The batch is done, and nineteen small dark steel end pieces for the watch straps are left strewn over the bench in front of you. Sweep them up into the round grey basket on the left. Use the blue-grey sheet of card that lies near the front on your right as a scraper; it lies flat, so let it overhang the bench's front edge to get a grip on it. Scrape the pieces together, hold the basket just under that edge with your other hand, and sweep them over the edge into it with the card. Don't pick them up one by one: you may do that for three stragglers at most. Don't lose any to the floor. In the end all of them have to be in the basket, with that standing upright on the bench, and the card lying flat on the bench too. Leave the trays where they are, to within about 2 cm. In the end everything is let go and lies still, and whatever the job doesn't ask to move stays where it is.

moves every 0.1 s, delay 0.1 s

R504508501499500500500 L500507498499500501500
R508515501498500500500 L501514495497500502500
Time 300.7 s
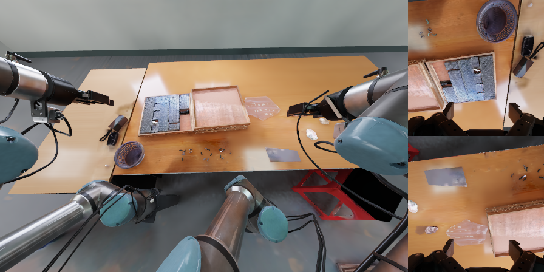C563 R591592319505589546401500511088 L401587333503587549400500507088

R518537503495500501489 L501533488493499504492
R527556505492501501489 L502551482490499506492
R536574506489501501480 L503567476487498507486
R542586507488501502480 L503578472485498509486
R546594507487501502481 L503584469484498510486
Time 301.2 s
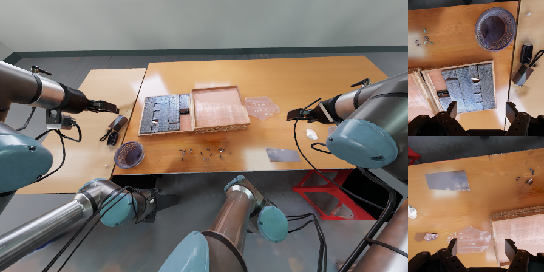C563 R597604321505591541401500511077 L402598330499591542400496506080

R547598507486501502482 L503588468483498510487
R548600507486501502481 L503589467483498511486
R548600507486501502482 L503590467483498511487
R548601507486501502481 L503590466483498511487
R548601507486501502482 L502590466483498511487
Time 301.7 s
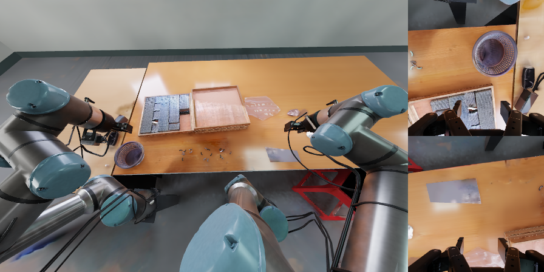C563 R611633323503596528401500512055 L403624320488596526401487505063

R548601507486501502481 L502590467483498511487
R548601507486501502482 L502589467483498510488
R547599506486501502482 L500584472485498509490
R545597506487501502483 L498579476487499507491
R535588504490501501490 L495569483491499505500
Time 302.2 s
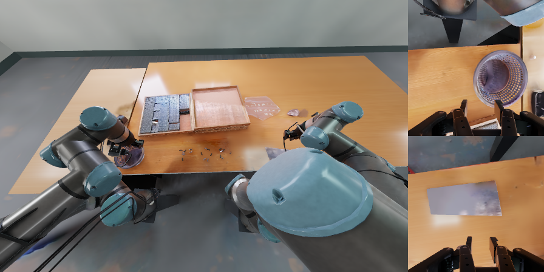C563 R626663326501599513401499513032 L404651311478597509403477507048

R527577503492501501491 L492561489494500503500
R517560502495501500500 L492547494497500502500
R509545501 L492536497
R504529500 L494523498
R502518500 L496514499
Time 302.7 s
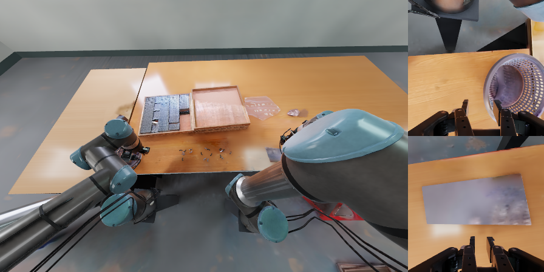C563 R634684327501600505401500514022 L402668308475597503404475508044

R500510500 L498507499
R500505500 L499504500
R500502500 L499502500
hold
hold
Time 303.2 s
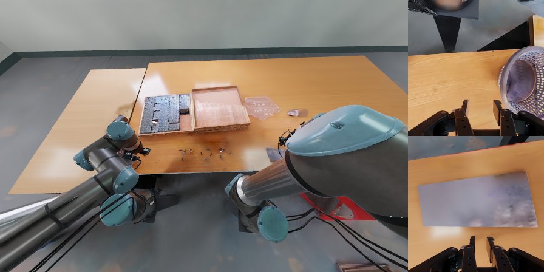C563 R634687327501600505401500514022 L402670308474597503404474508044

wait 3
R500503499502499500500 L495500498
R500506499504499500500 L491501497
R501511498507499499500 L479502492
R501514497509500499500 L468502488
R501513497508500499500 L461506486
R501511496506500499500 L457508485
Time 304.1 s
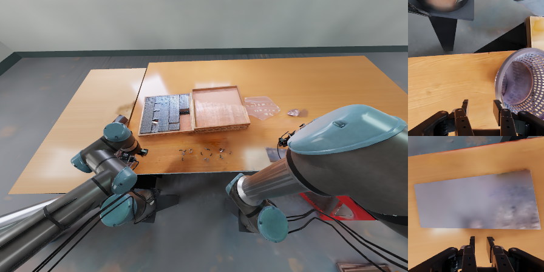C563 R634690327501600510401500514022 L397671306474597502404474508044

R500507494504500500500 L464517488
R500505492 L472524492
R499503489 L480526496
R499501486 L487525498
R498499482 L491521499
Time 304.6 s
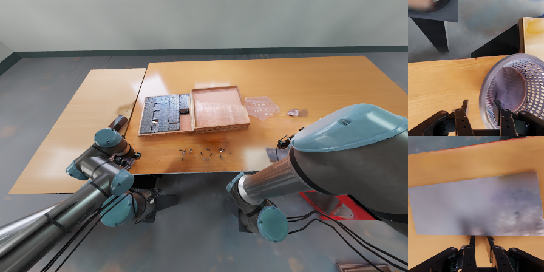C563 R634692325501599514401499514022 L387676303474597503404474508044

R498499480 L494516500
R497499478 L496511500500500500492
R498499478 L498508500500500500492
R497499477 L499505500500500500460
R498499477500499499500 L500503500500500500460
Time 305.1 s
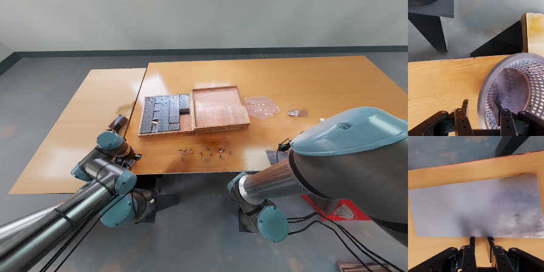C563 R633692319501599514401499514022 L385681303474597502404474508040

R497499477 L500501500500500500464
R497499477 L500500500500500500465
R497499477 L500500500500500500480
R498499477 L500500500500500500484
R498499477 L500496500500500500484
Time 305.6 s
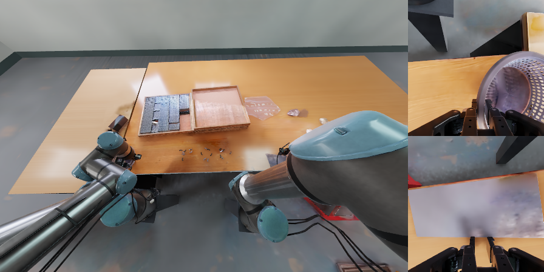C563 R632692312502599514401500513022 L385681303474597503404474508016

R498499477 L500492500500500500484
R497499477 L504484501
R497499477 L508476502
R497497479 L510474503
R498496481 L512474504
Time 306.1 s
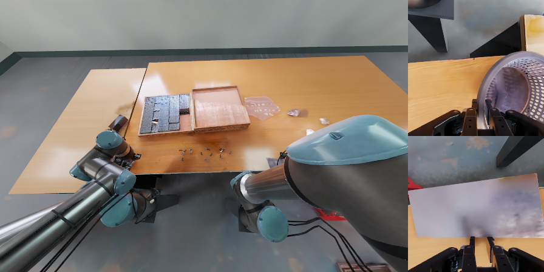C563 R631692305502599514401500513022 L386679303474597502404474508016

R498485484 L509480503
R499475487 L506486502
R499469491 L504492502
R499466494 L502495501
R500473496 L502497501
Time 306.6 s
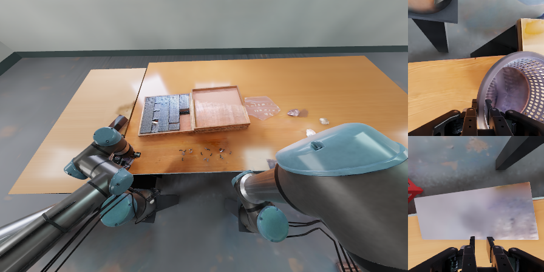C563 R630687301502599513401500513022 L388674303474597502404474508016

R501482498 L501498501
R501489499 L501498501
R501494499
R501497500
R501498500
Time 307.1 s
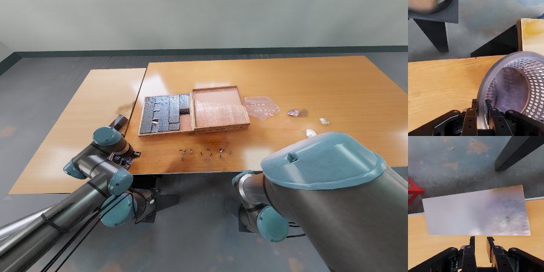C563 R630682300502599514401500513022 L388673303474597502404474508016

hold
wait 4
R499500497502502503500 L509501499500503500490
R499500493504505506500 L517501498500506500490
R497500484509512513500 L542501496500515500490
R496500477514519519500 L563502494499523500490
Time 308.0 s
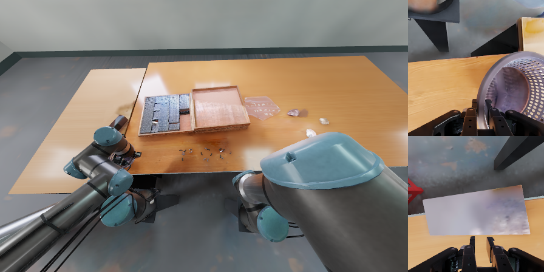C563 R630682299500599515401498514022 L390673304474597503404474510016

R494500469519526525505 L583502493499530500490
R493499465522531529505 L596502491500536500490
R493498462525534531508 L604502490500539500490
R493498461526536532508 L608502489500540501490
R493497461526536532506 L611502488500541501490
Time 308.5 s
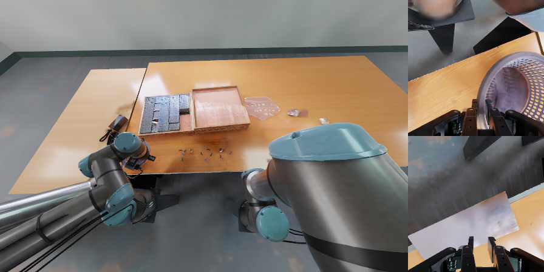C563 R629682290482592536412469536027 L415673302477597511412474539016

R494496461526537533505 L612502488500541501490
R495498462526537533505 L614501488500541500490
R495501463526537533500 L614501489500541500490
R496509468527537533500 L611501486500541500490
R497516473527537533500 L608502483500542500490
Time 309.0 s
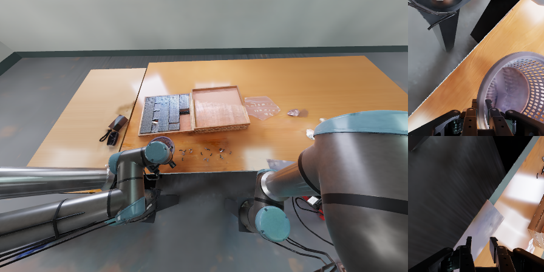C563 R627682278473570566447432550034 L448673300483597519436474572016

R499524479526536532500 L598502474500542500490
R500531484526535532500 L589502467500542500490
R500529489521528526500 L575502454500543500490
R500525493517523521500 L563502444501543500490
R499517497511515514500 L548502430501544500490
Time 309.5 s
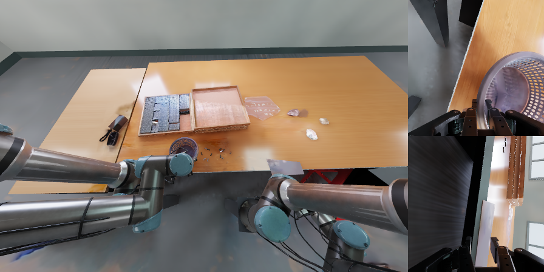C563 R627689271483542589491409541035 L477674292493597525473474593016

R499510499507509509500 L535503420501544500490
R499506500504505505500 L520503408500544500490
R499503500502502502500 L510503400500545500490
L503503396500544500490
L498504396500543500490
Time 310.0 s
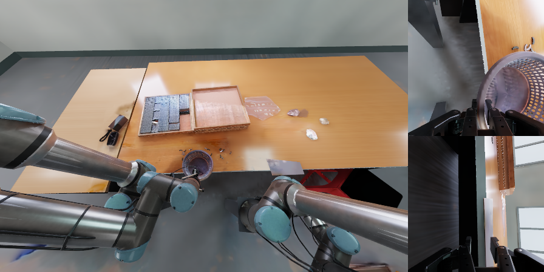C563 R627692270489534593503406534035 L488675267505596526517474595016

L496504412500536500490
L496503429500529500490
L496502453500519500490
L497501472500512500490
L498501485500506500490
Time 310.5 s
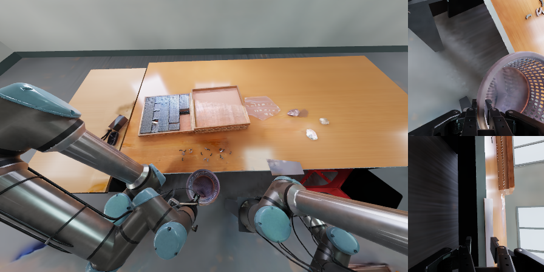C563 R627693270489533594504406534035 L488675242514596522549474583016

L499501493
L499501497
hold
hold
hold
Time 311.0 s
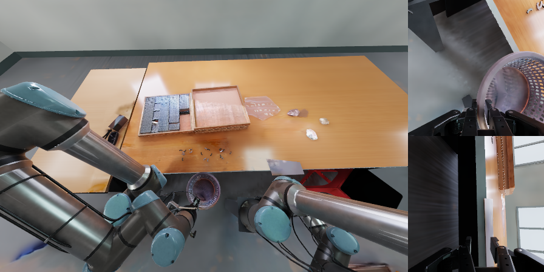C563 R627693270489533594504406534035 L487675239515596522552474581016

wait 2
R500500504 L500506499
R500500508 L500512497
R500500519 L500526494
R500500528 L500538491
R500500536 L500548493
R500500541 L500555495
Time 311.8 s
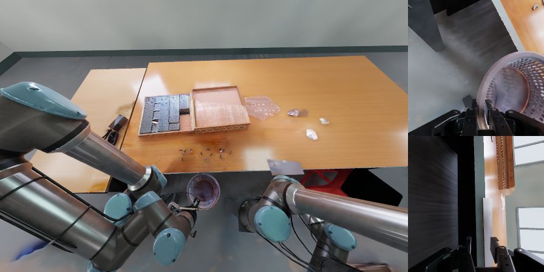C563 R627692274489533594503406534035 L487681238515597522552474581016

R500500538 L500558497
R499500533 L500560499
R499495524 L499558501
R499489516 L499555503
R500485511 L499543511
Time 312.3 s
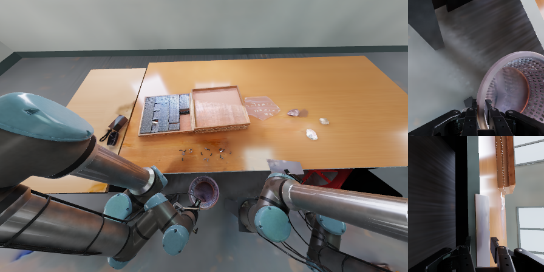C563 R627692284489534594503406534035 L488698237515597522552474581016

R501482508 L499532519
R501484507500500501479 L499519526
R501487505500500501479 L499510531
R501491504500500500465 L499504532
R501493503500500500466 L500501531
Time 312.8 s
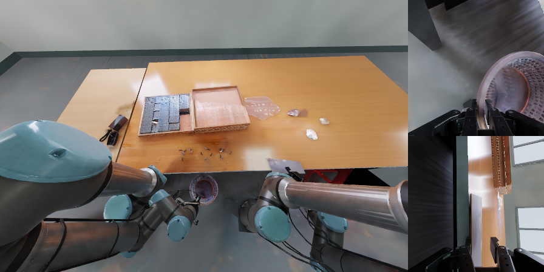C563 R627688287489534594504406534028 L487707243514597522552474581016

R500493503500501500480 L500500530
R500491503500501500486 L500500530
R499478507500500499500 L500500529
R498466512499499499500 L500499528
R488458526492492493500 L500499523
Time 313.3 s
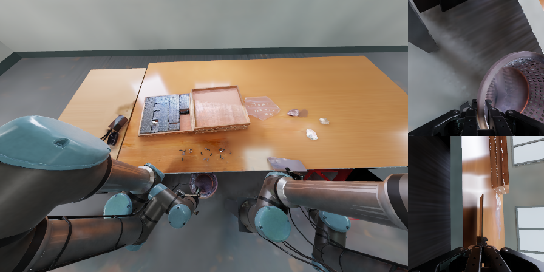C563 R627684288489534594504406534002 L487707252514597522552474581016

R480454538485486487498 L500499519
R469454550477479480498 L500500513
R461455559472474475498 L500500508
R456456563469470471498 L500500504
R453458564467468470498 L500500502
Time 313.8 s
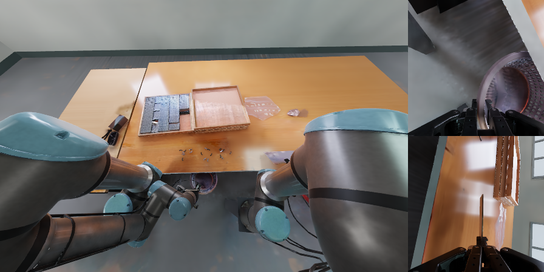C563 R620672299480551583484414549002 L487707257515597522552474581016

R449462559467468469498
R447466553467468468498
R443474543467468467498
R440481534467468467498
R436490522467468467498
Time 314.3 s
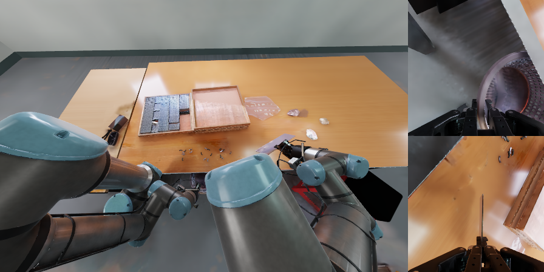C563 R604662316477583551441447561002 L487707257514597522552474581016

R433498512467467468498
R429506501467467468498
R426513493466467468498
R424517488466467468498
R423519484466467468498
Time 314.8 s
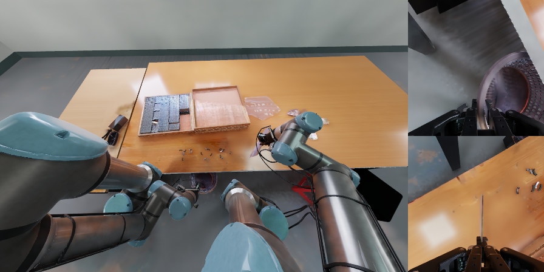C563 R583663318497599513412491546002 L487707257514597522552474581016

R423520483467467468498
R425520483468467469498
R437517486473473474498
R449514489479478479498
R466509493486485486498
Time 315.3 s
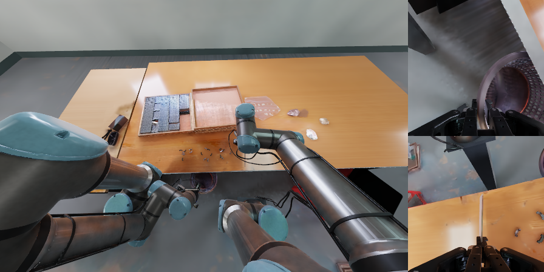C563 R561669313529594483405531511002 L487707257514597522552474581016

R480505496492491491498
R489503498495495495498
R495502499498498498498
R498501499
hold
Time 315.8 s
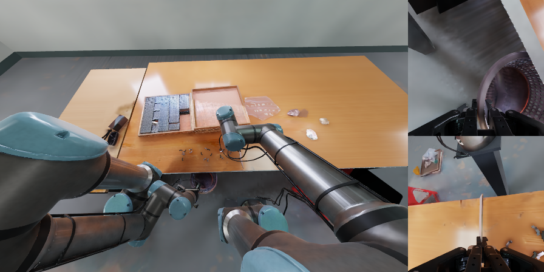C563 R554670312540589478408540498002 L487707257514596522552474581016

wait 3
R498504500
R495508500
R490514500
R486518500
R483517500
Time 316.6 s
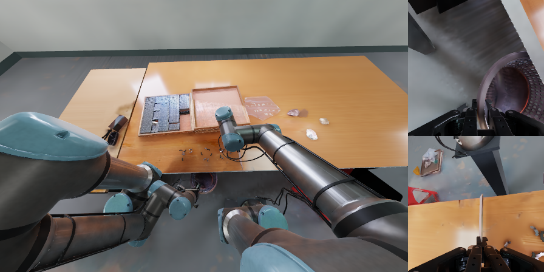C563 R553672312540589478409540498002 L487707257514596522552474581016

R482514500
R483510500
R485507500
R489504501
R493502501
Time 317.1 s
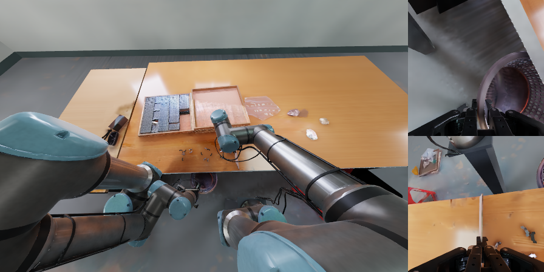C563 R548676312540589478409540498002 L487707257514596522552474581016

R496501501
R498500500
hold
hold
hold
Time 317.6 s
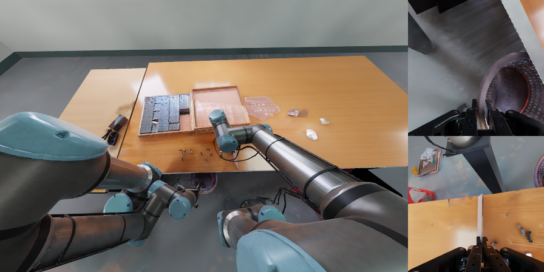C563 R547676312540589478408540498002 L487707257514596522552474581016

hold
R496500500
R492500500
R482500500
R473500500
R463500500
R455500499
R449500499
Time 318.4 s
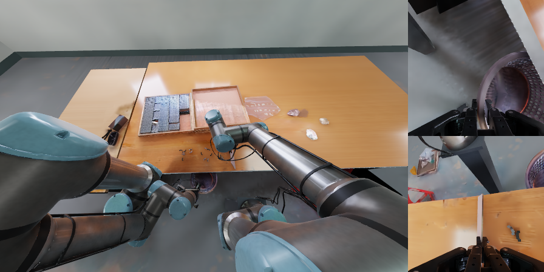C563 R541676312539589478408540498002 L487707257514596522552474581016

R446500499
R444500499
R443500499
R443501499
R443501499
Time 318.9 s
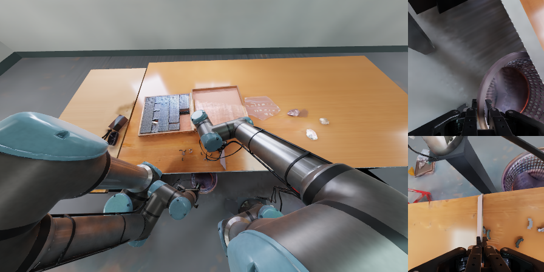C563 R524676311539589478408540498002 L487707257514597522552474581016

R443501499
R443501499
R443500499
R443500499
R448500499
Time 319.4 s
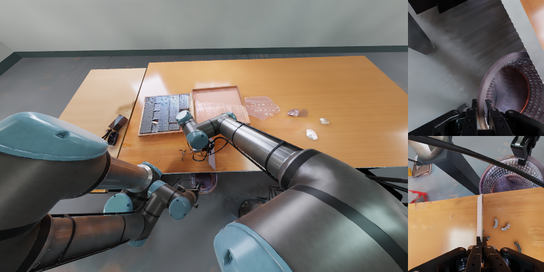C563 R507676311539589478408540498003 L487707257514597522552474581016

R453500499
R465494499
R474488499
R471484499499500507498
R465482499499500514498
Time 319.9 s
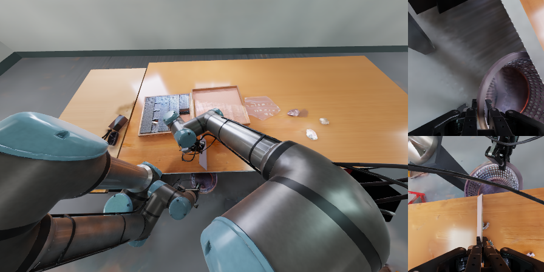C563 R494675311539589478408540498003 L487707257514597522552474581016

R446486499499500527498
R428490499500499538498
R414494500500500546498
R406497500500500552498
R406499500500500552498
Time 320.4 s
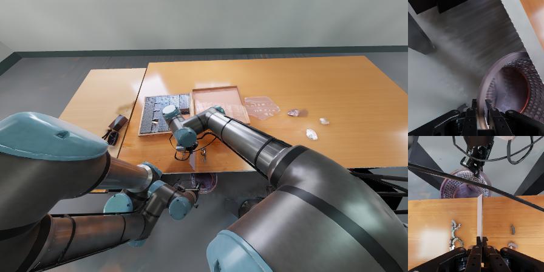C563 R477672310512596476401512498003 L487707257514597522552474581016

R409499501500500551498
R433504501500499540498
R457509501500499530498
R484513501500499518498
R504514501500500510498
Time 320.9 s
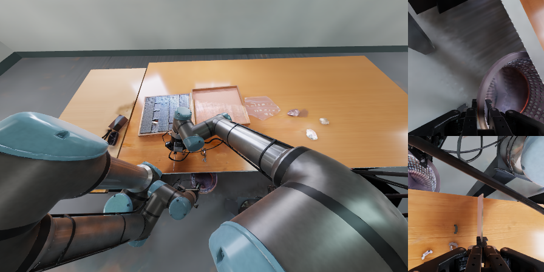C563 R453673310467591476406465498002 L487707257514597522552474581016

R519512501500500505498
R528510501
R537506501
R544504501
R550503501
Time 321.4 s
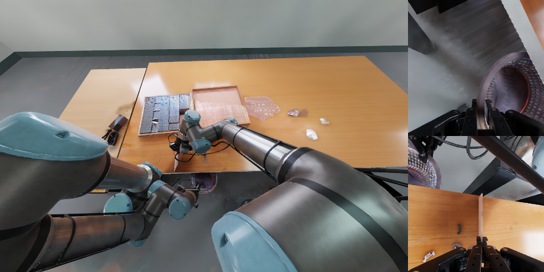C563 R458676310461589476409459498002 L487707257514597522552474581016

R554502501
R556502501
R558501501
R558501501
R559501500
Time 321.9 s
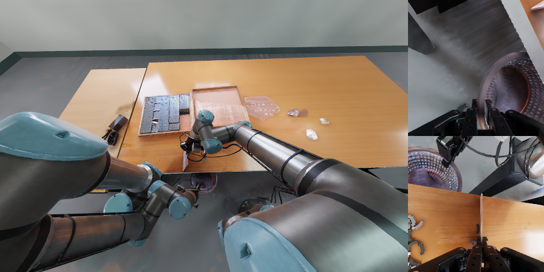C563 R473676310461589476409459498003 L487707257514597522552474581016

R559501500
R559501500
R556501500
R552500500
R542496500
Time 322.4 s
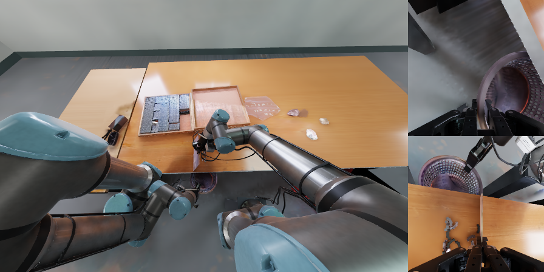C563 R491676311461589476409459498003 L487707257514597522552474581016

R533492500
R522485500500505500498
R514480500500509500498
R508481501500522500498
R504484501500534500498
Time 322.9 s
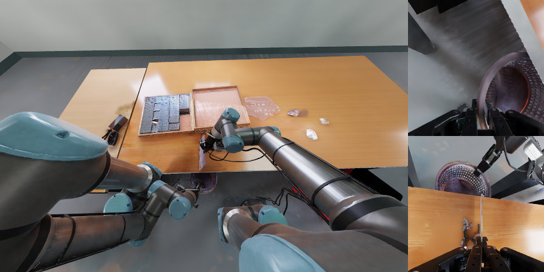C563 R500673311460589477409459501002 L487707257514597522552474581016

R502488502500544500498
R501490502500551500498
R501492503500554500498
R501493503500556500498
R501495510500557500498
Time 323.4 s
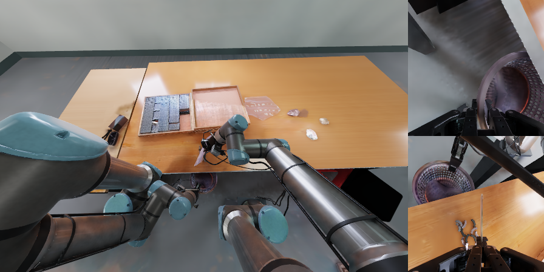C563 R500669311454589497418459540002 L487707257514597522552474581016

R501496517500557500498
R501499531500557500498
R501501543500557501498
R501504554500556501498
R502506560500555501498
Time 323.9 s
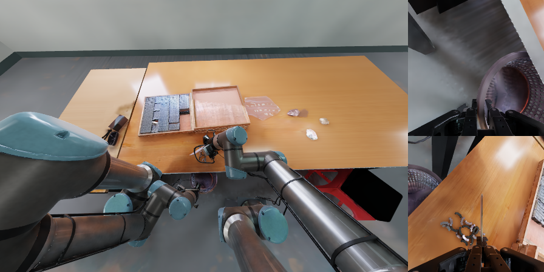C563 R500668318461589523454460579002 L487707257514597522552474581016

R501505554501546501498
R501504546501537500498
R501503531501525500498
R501502519501515500498
R501502511500508500498
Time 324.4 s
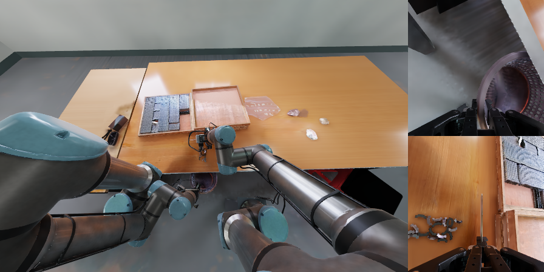C563 R500670333474589538493459591002 L487707257514597522552474581016

R501501505500504500498
R501501503
hold
hold
hold
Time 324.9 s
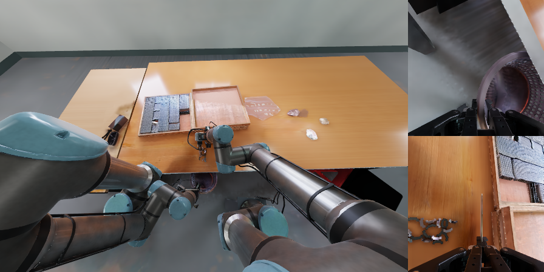C563 R500670334476589539498459591002 L487707257514597522552474581016

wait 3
R500502499
R500505498
R500512495
R500518492
R500519486
R500518481
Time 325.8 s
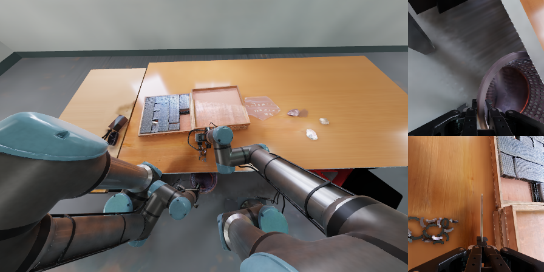C563 R501672334476589539498459591002 L487707257514597522552474581016

R500514474
R500511469
R500507464
R500504461
R501502458
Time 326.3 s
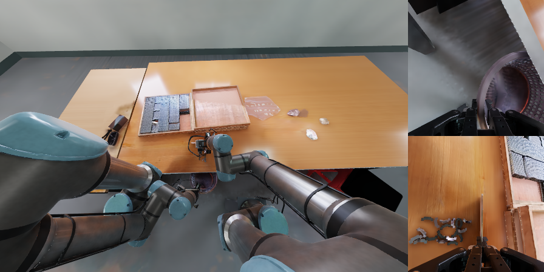C563 R501676326476589539498459591003 L487707257514597522552474581016

R501502455
R501502453
R501501453
R501501453
R501501453
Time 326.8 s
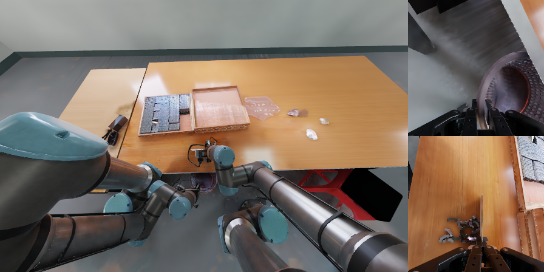C563 R501676314476589539498459591003 L487707257514597522552474581016

R501501454
R501501454
R501501458
R501501461498500500498
R501501469
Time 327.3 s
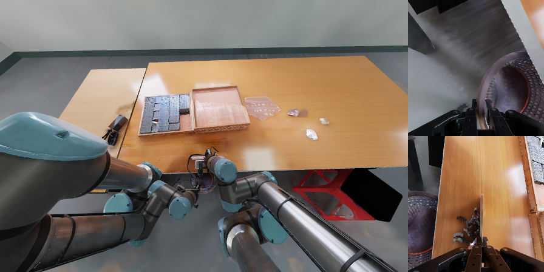C563 R501676300476589539498459591003 L487707257514597522552474581016

R501501475
R500501483
R500501489
R500501494
R500501496
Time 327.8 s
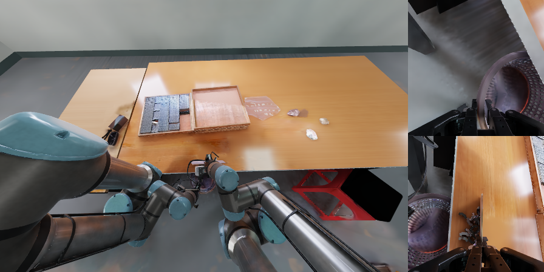C563 R501676294476589538498460592003 L487707257514597522552474581016

R500501497
R500501498
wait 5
R501501498 L497500500
R501500496 L494500500
R501500491499500500498 L494500500
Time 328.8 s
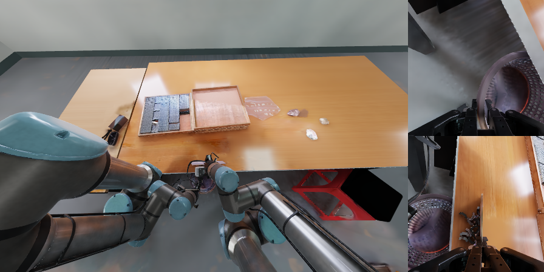C563 R501676293476589538498460592003 L487707257514597522552474581016

R501500487498500500498 L495500500
R500500483 L497500500
R500500480497500500498 L498500500
R500500478497500500498
R500500477497500500498
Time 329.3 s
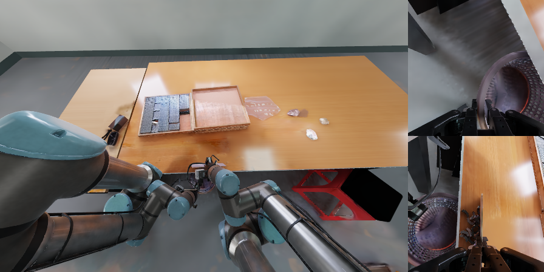C563 R501676289476590536498462592003 L486707257515597522552474581016

R500500477497500500498
R501500477497500500498
R501500477497500500498
R501500477496500500498
R501499478496500500498
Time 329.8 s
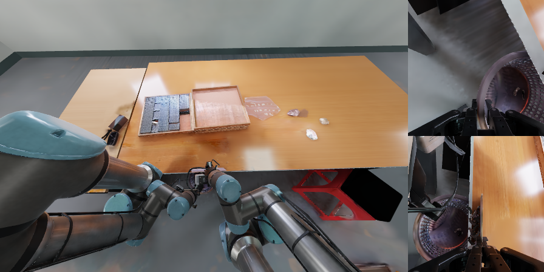C563 R502676282476591534498465594003 L485707257514597522552474581016

R500499479495500500498
R500499483494500500498
R500499487494500500498
R500499491496500500498
R499497497
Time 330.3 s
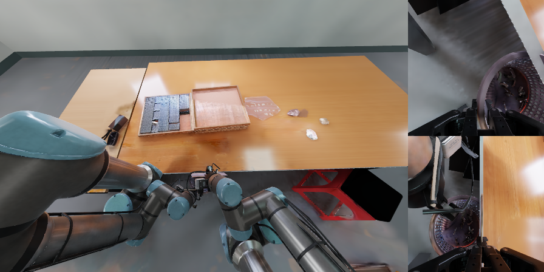C563 R502677275476593528498470595002 L485707257514597522552474581016

R499497499
R499497501
R499498502
R499498502
R499499502
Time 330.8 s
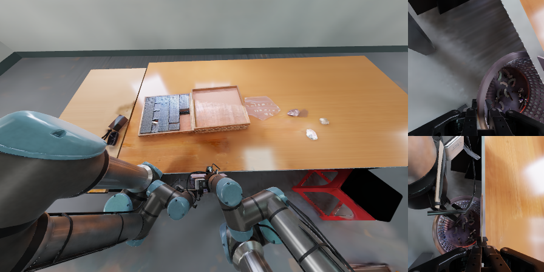C563 R502676275476593527498472596002 L486707257514597522552474581016

hold
hold
hold
hold
hold
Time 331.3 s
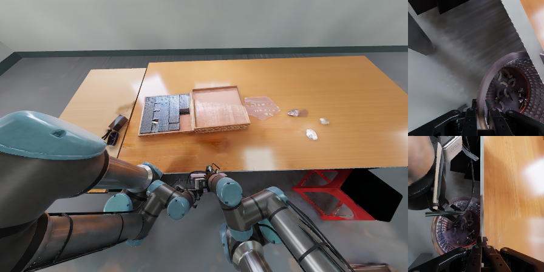C563 R502676275476593528498471596002 L486707257514597522552474581016

hold
R501493499 L500501495
R501485499 L500501491
R503480512502500500498 L500501477
R504477526504500500498 L500502466
R507483549507500500498 L500502455
R510490567510500500498 L501501447
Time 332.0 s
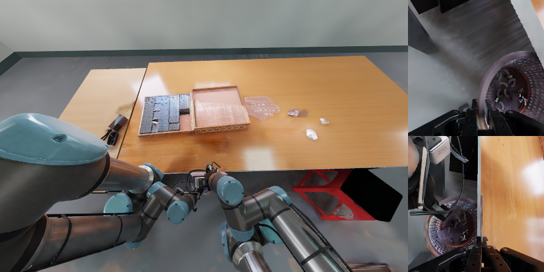C563 R502672277476593529498470595002 L486707253514597522552474581016

R512497581512500500498 L501490451
R514502590513500500498 L500479457
R515505592514500500498 L500460472
R515507593514500500498 L500444484
R513510580512500500498 L500432494
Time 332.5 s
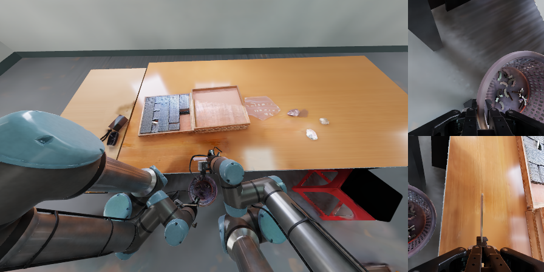C563 R505671301476589540498459591002 L486703239514596522552474581016

R511512568510500500498 L499424500
R508516549506501500498 L495425508500497500490
R505518534504501500498 L492428515500495500490
R503515521502501500533 L482443532500486500490
R501511511501500500533 L473457548500478500490
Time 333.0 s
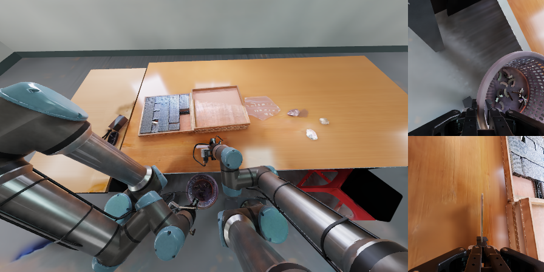C563 R508675320476585548498451587002 L486682240514596522550474582016

R501507505500500500540 L463472563500469500490
R501504501500500500540 L457482573500464501490
R501502500500500500540 L452490578500459500490
R501501499500500500530 L448495580500457500490
R500507497500500500520 L445499579500455500490
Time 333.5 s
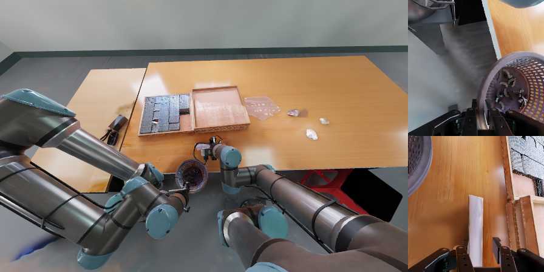C563 R508677322476584548498450587042 L475673258506596526523474594016

R500513497500500500519 L441503579500454500490
R500520496500500500507 L437506576500453500490
R500525496 L435509574500452500490
R500523491 L435511570500453501490
R500521486 L437514566500455501490
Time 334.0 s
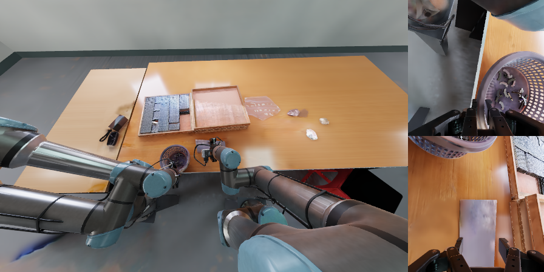C563 R508681321476584548498450587061 L458674282494596526476473593016

R500514480 L450518550500465501490
R501509475 L462522536500474500490
R501497474 L476521521500484500490
R501486476 L486519512500491500490
R502469484 L493514506500496500490
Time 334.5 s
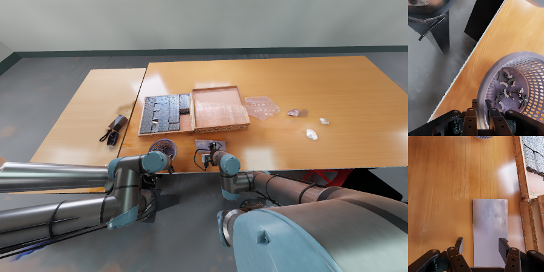C563 R508685315476584548498450587061 L444679296486596522446473580016

R503456491 L496510503
R509444506 L498506501500499500514
R514434520 L498504500
R518430531 L498502500499500501528
R521427537 L498501499499500501528
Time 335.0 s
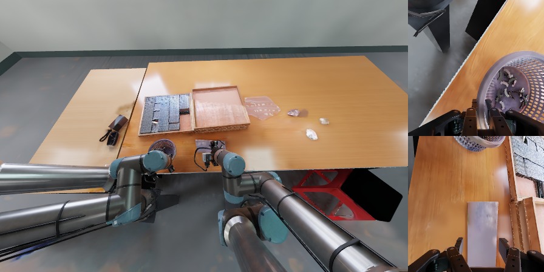C563 R510672315476584548498450587061 L443682297485596522444474579020

R519438534 L499495498499500501520
R516449528 L501489497500500500514
R511465519 L504475495
R507479511 L506463493
R504488506 L507449496
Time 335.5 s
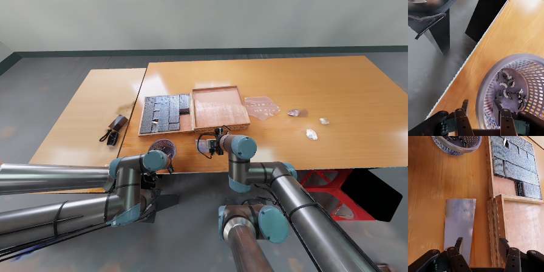C563 R515655324476584548498450587061 L443680297484596522444473579044

R502494503 L507438499
R501497501 L506430504
R501498501 L505425509
L503434510
L502445510
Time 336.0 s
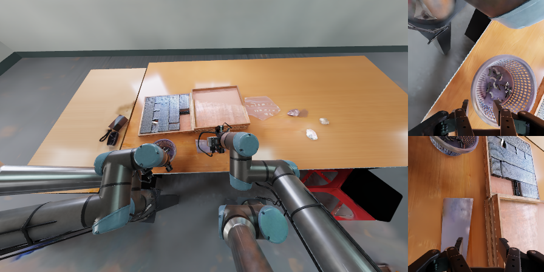C563 R515653325476584548498450587061 L445662297485596522444473579044

L501463508
L500477505
L500487503
L500493501
L500496501
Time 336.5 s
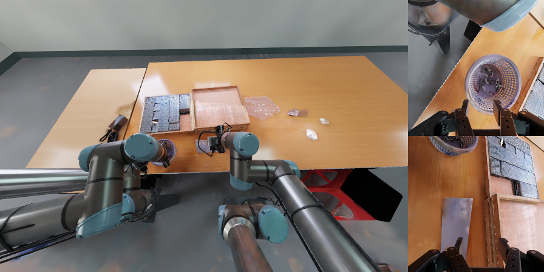C563 R516652325476584548498450587061 L445651299485596522444474579044

L500498500
hold
hold
hold
hold
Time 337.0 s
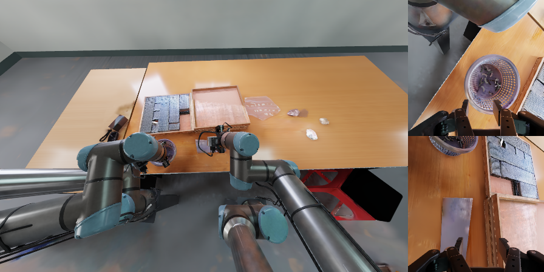C563 R516652325476584548498450587061 L445650299485596522444473579044

hold
hold
hold
hold
hold
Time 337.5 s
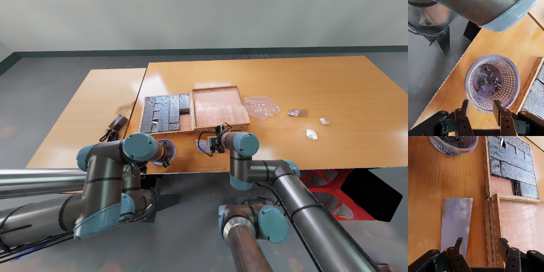C563 R516652325476584548498450587061 L446650299485596522444473579044

hold
hold
hold
hold
hold
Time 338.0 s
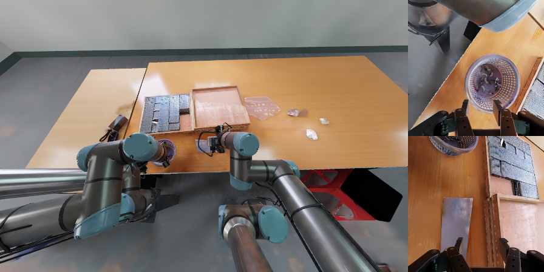C563 R515652325476584548498450587061 L446650299485596522444474578044

done
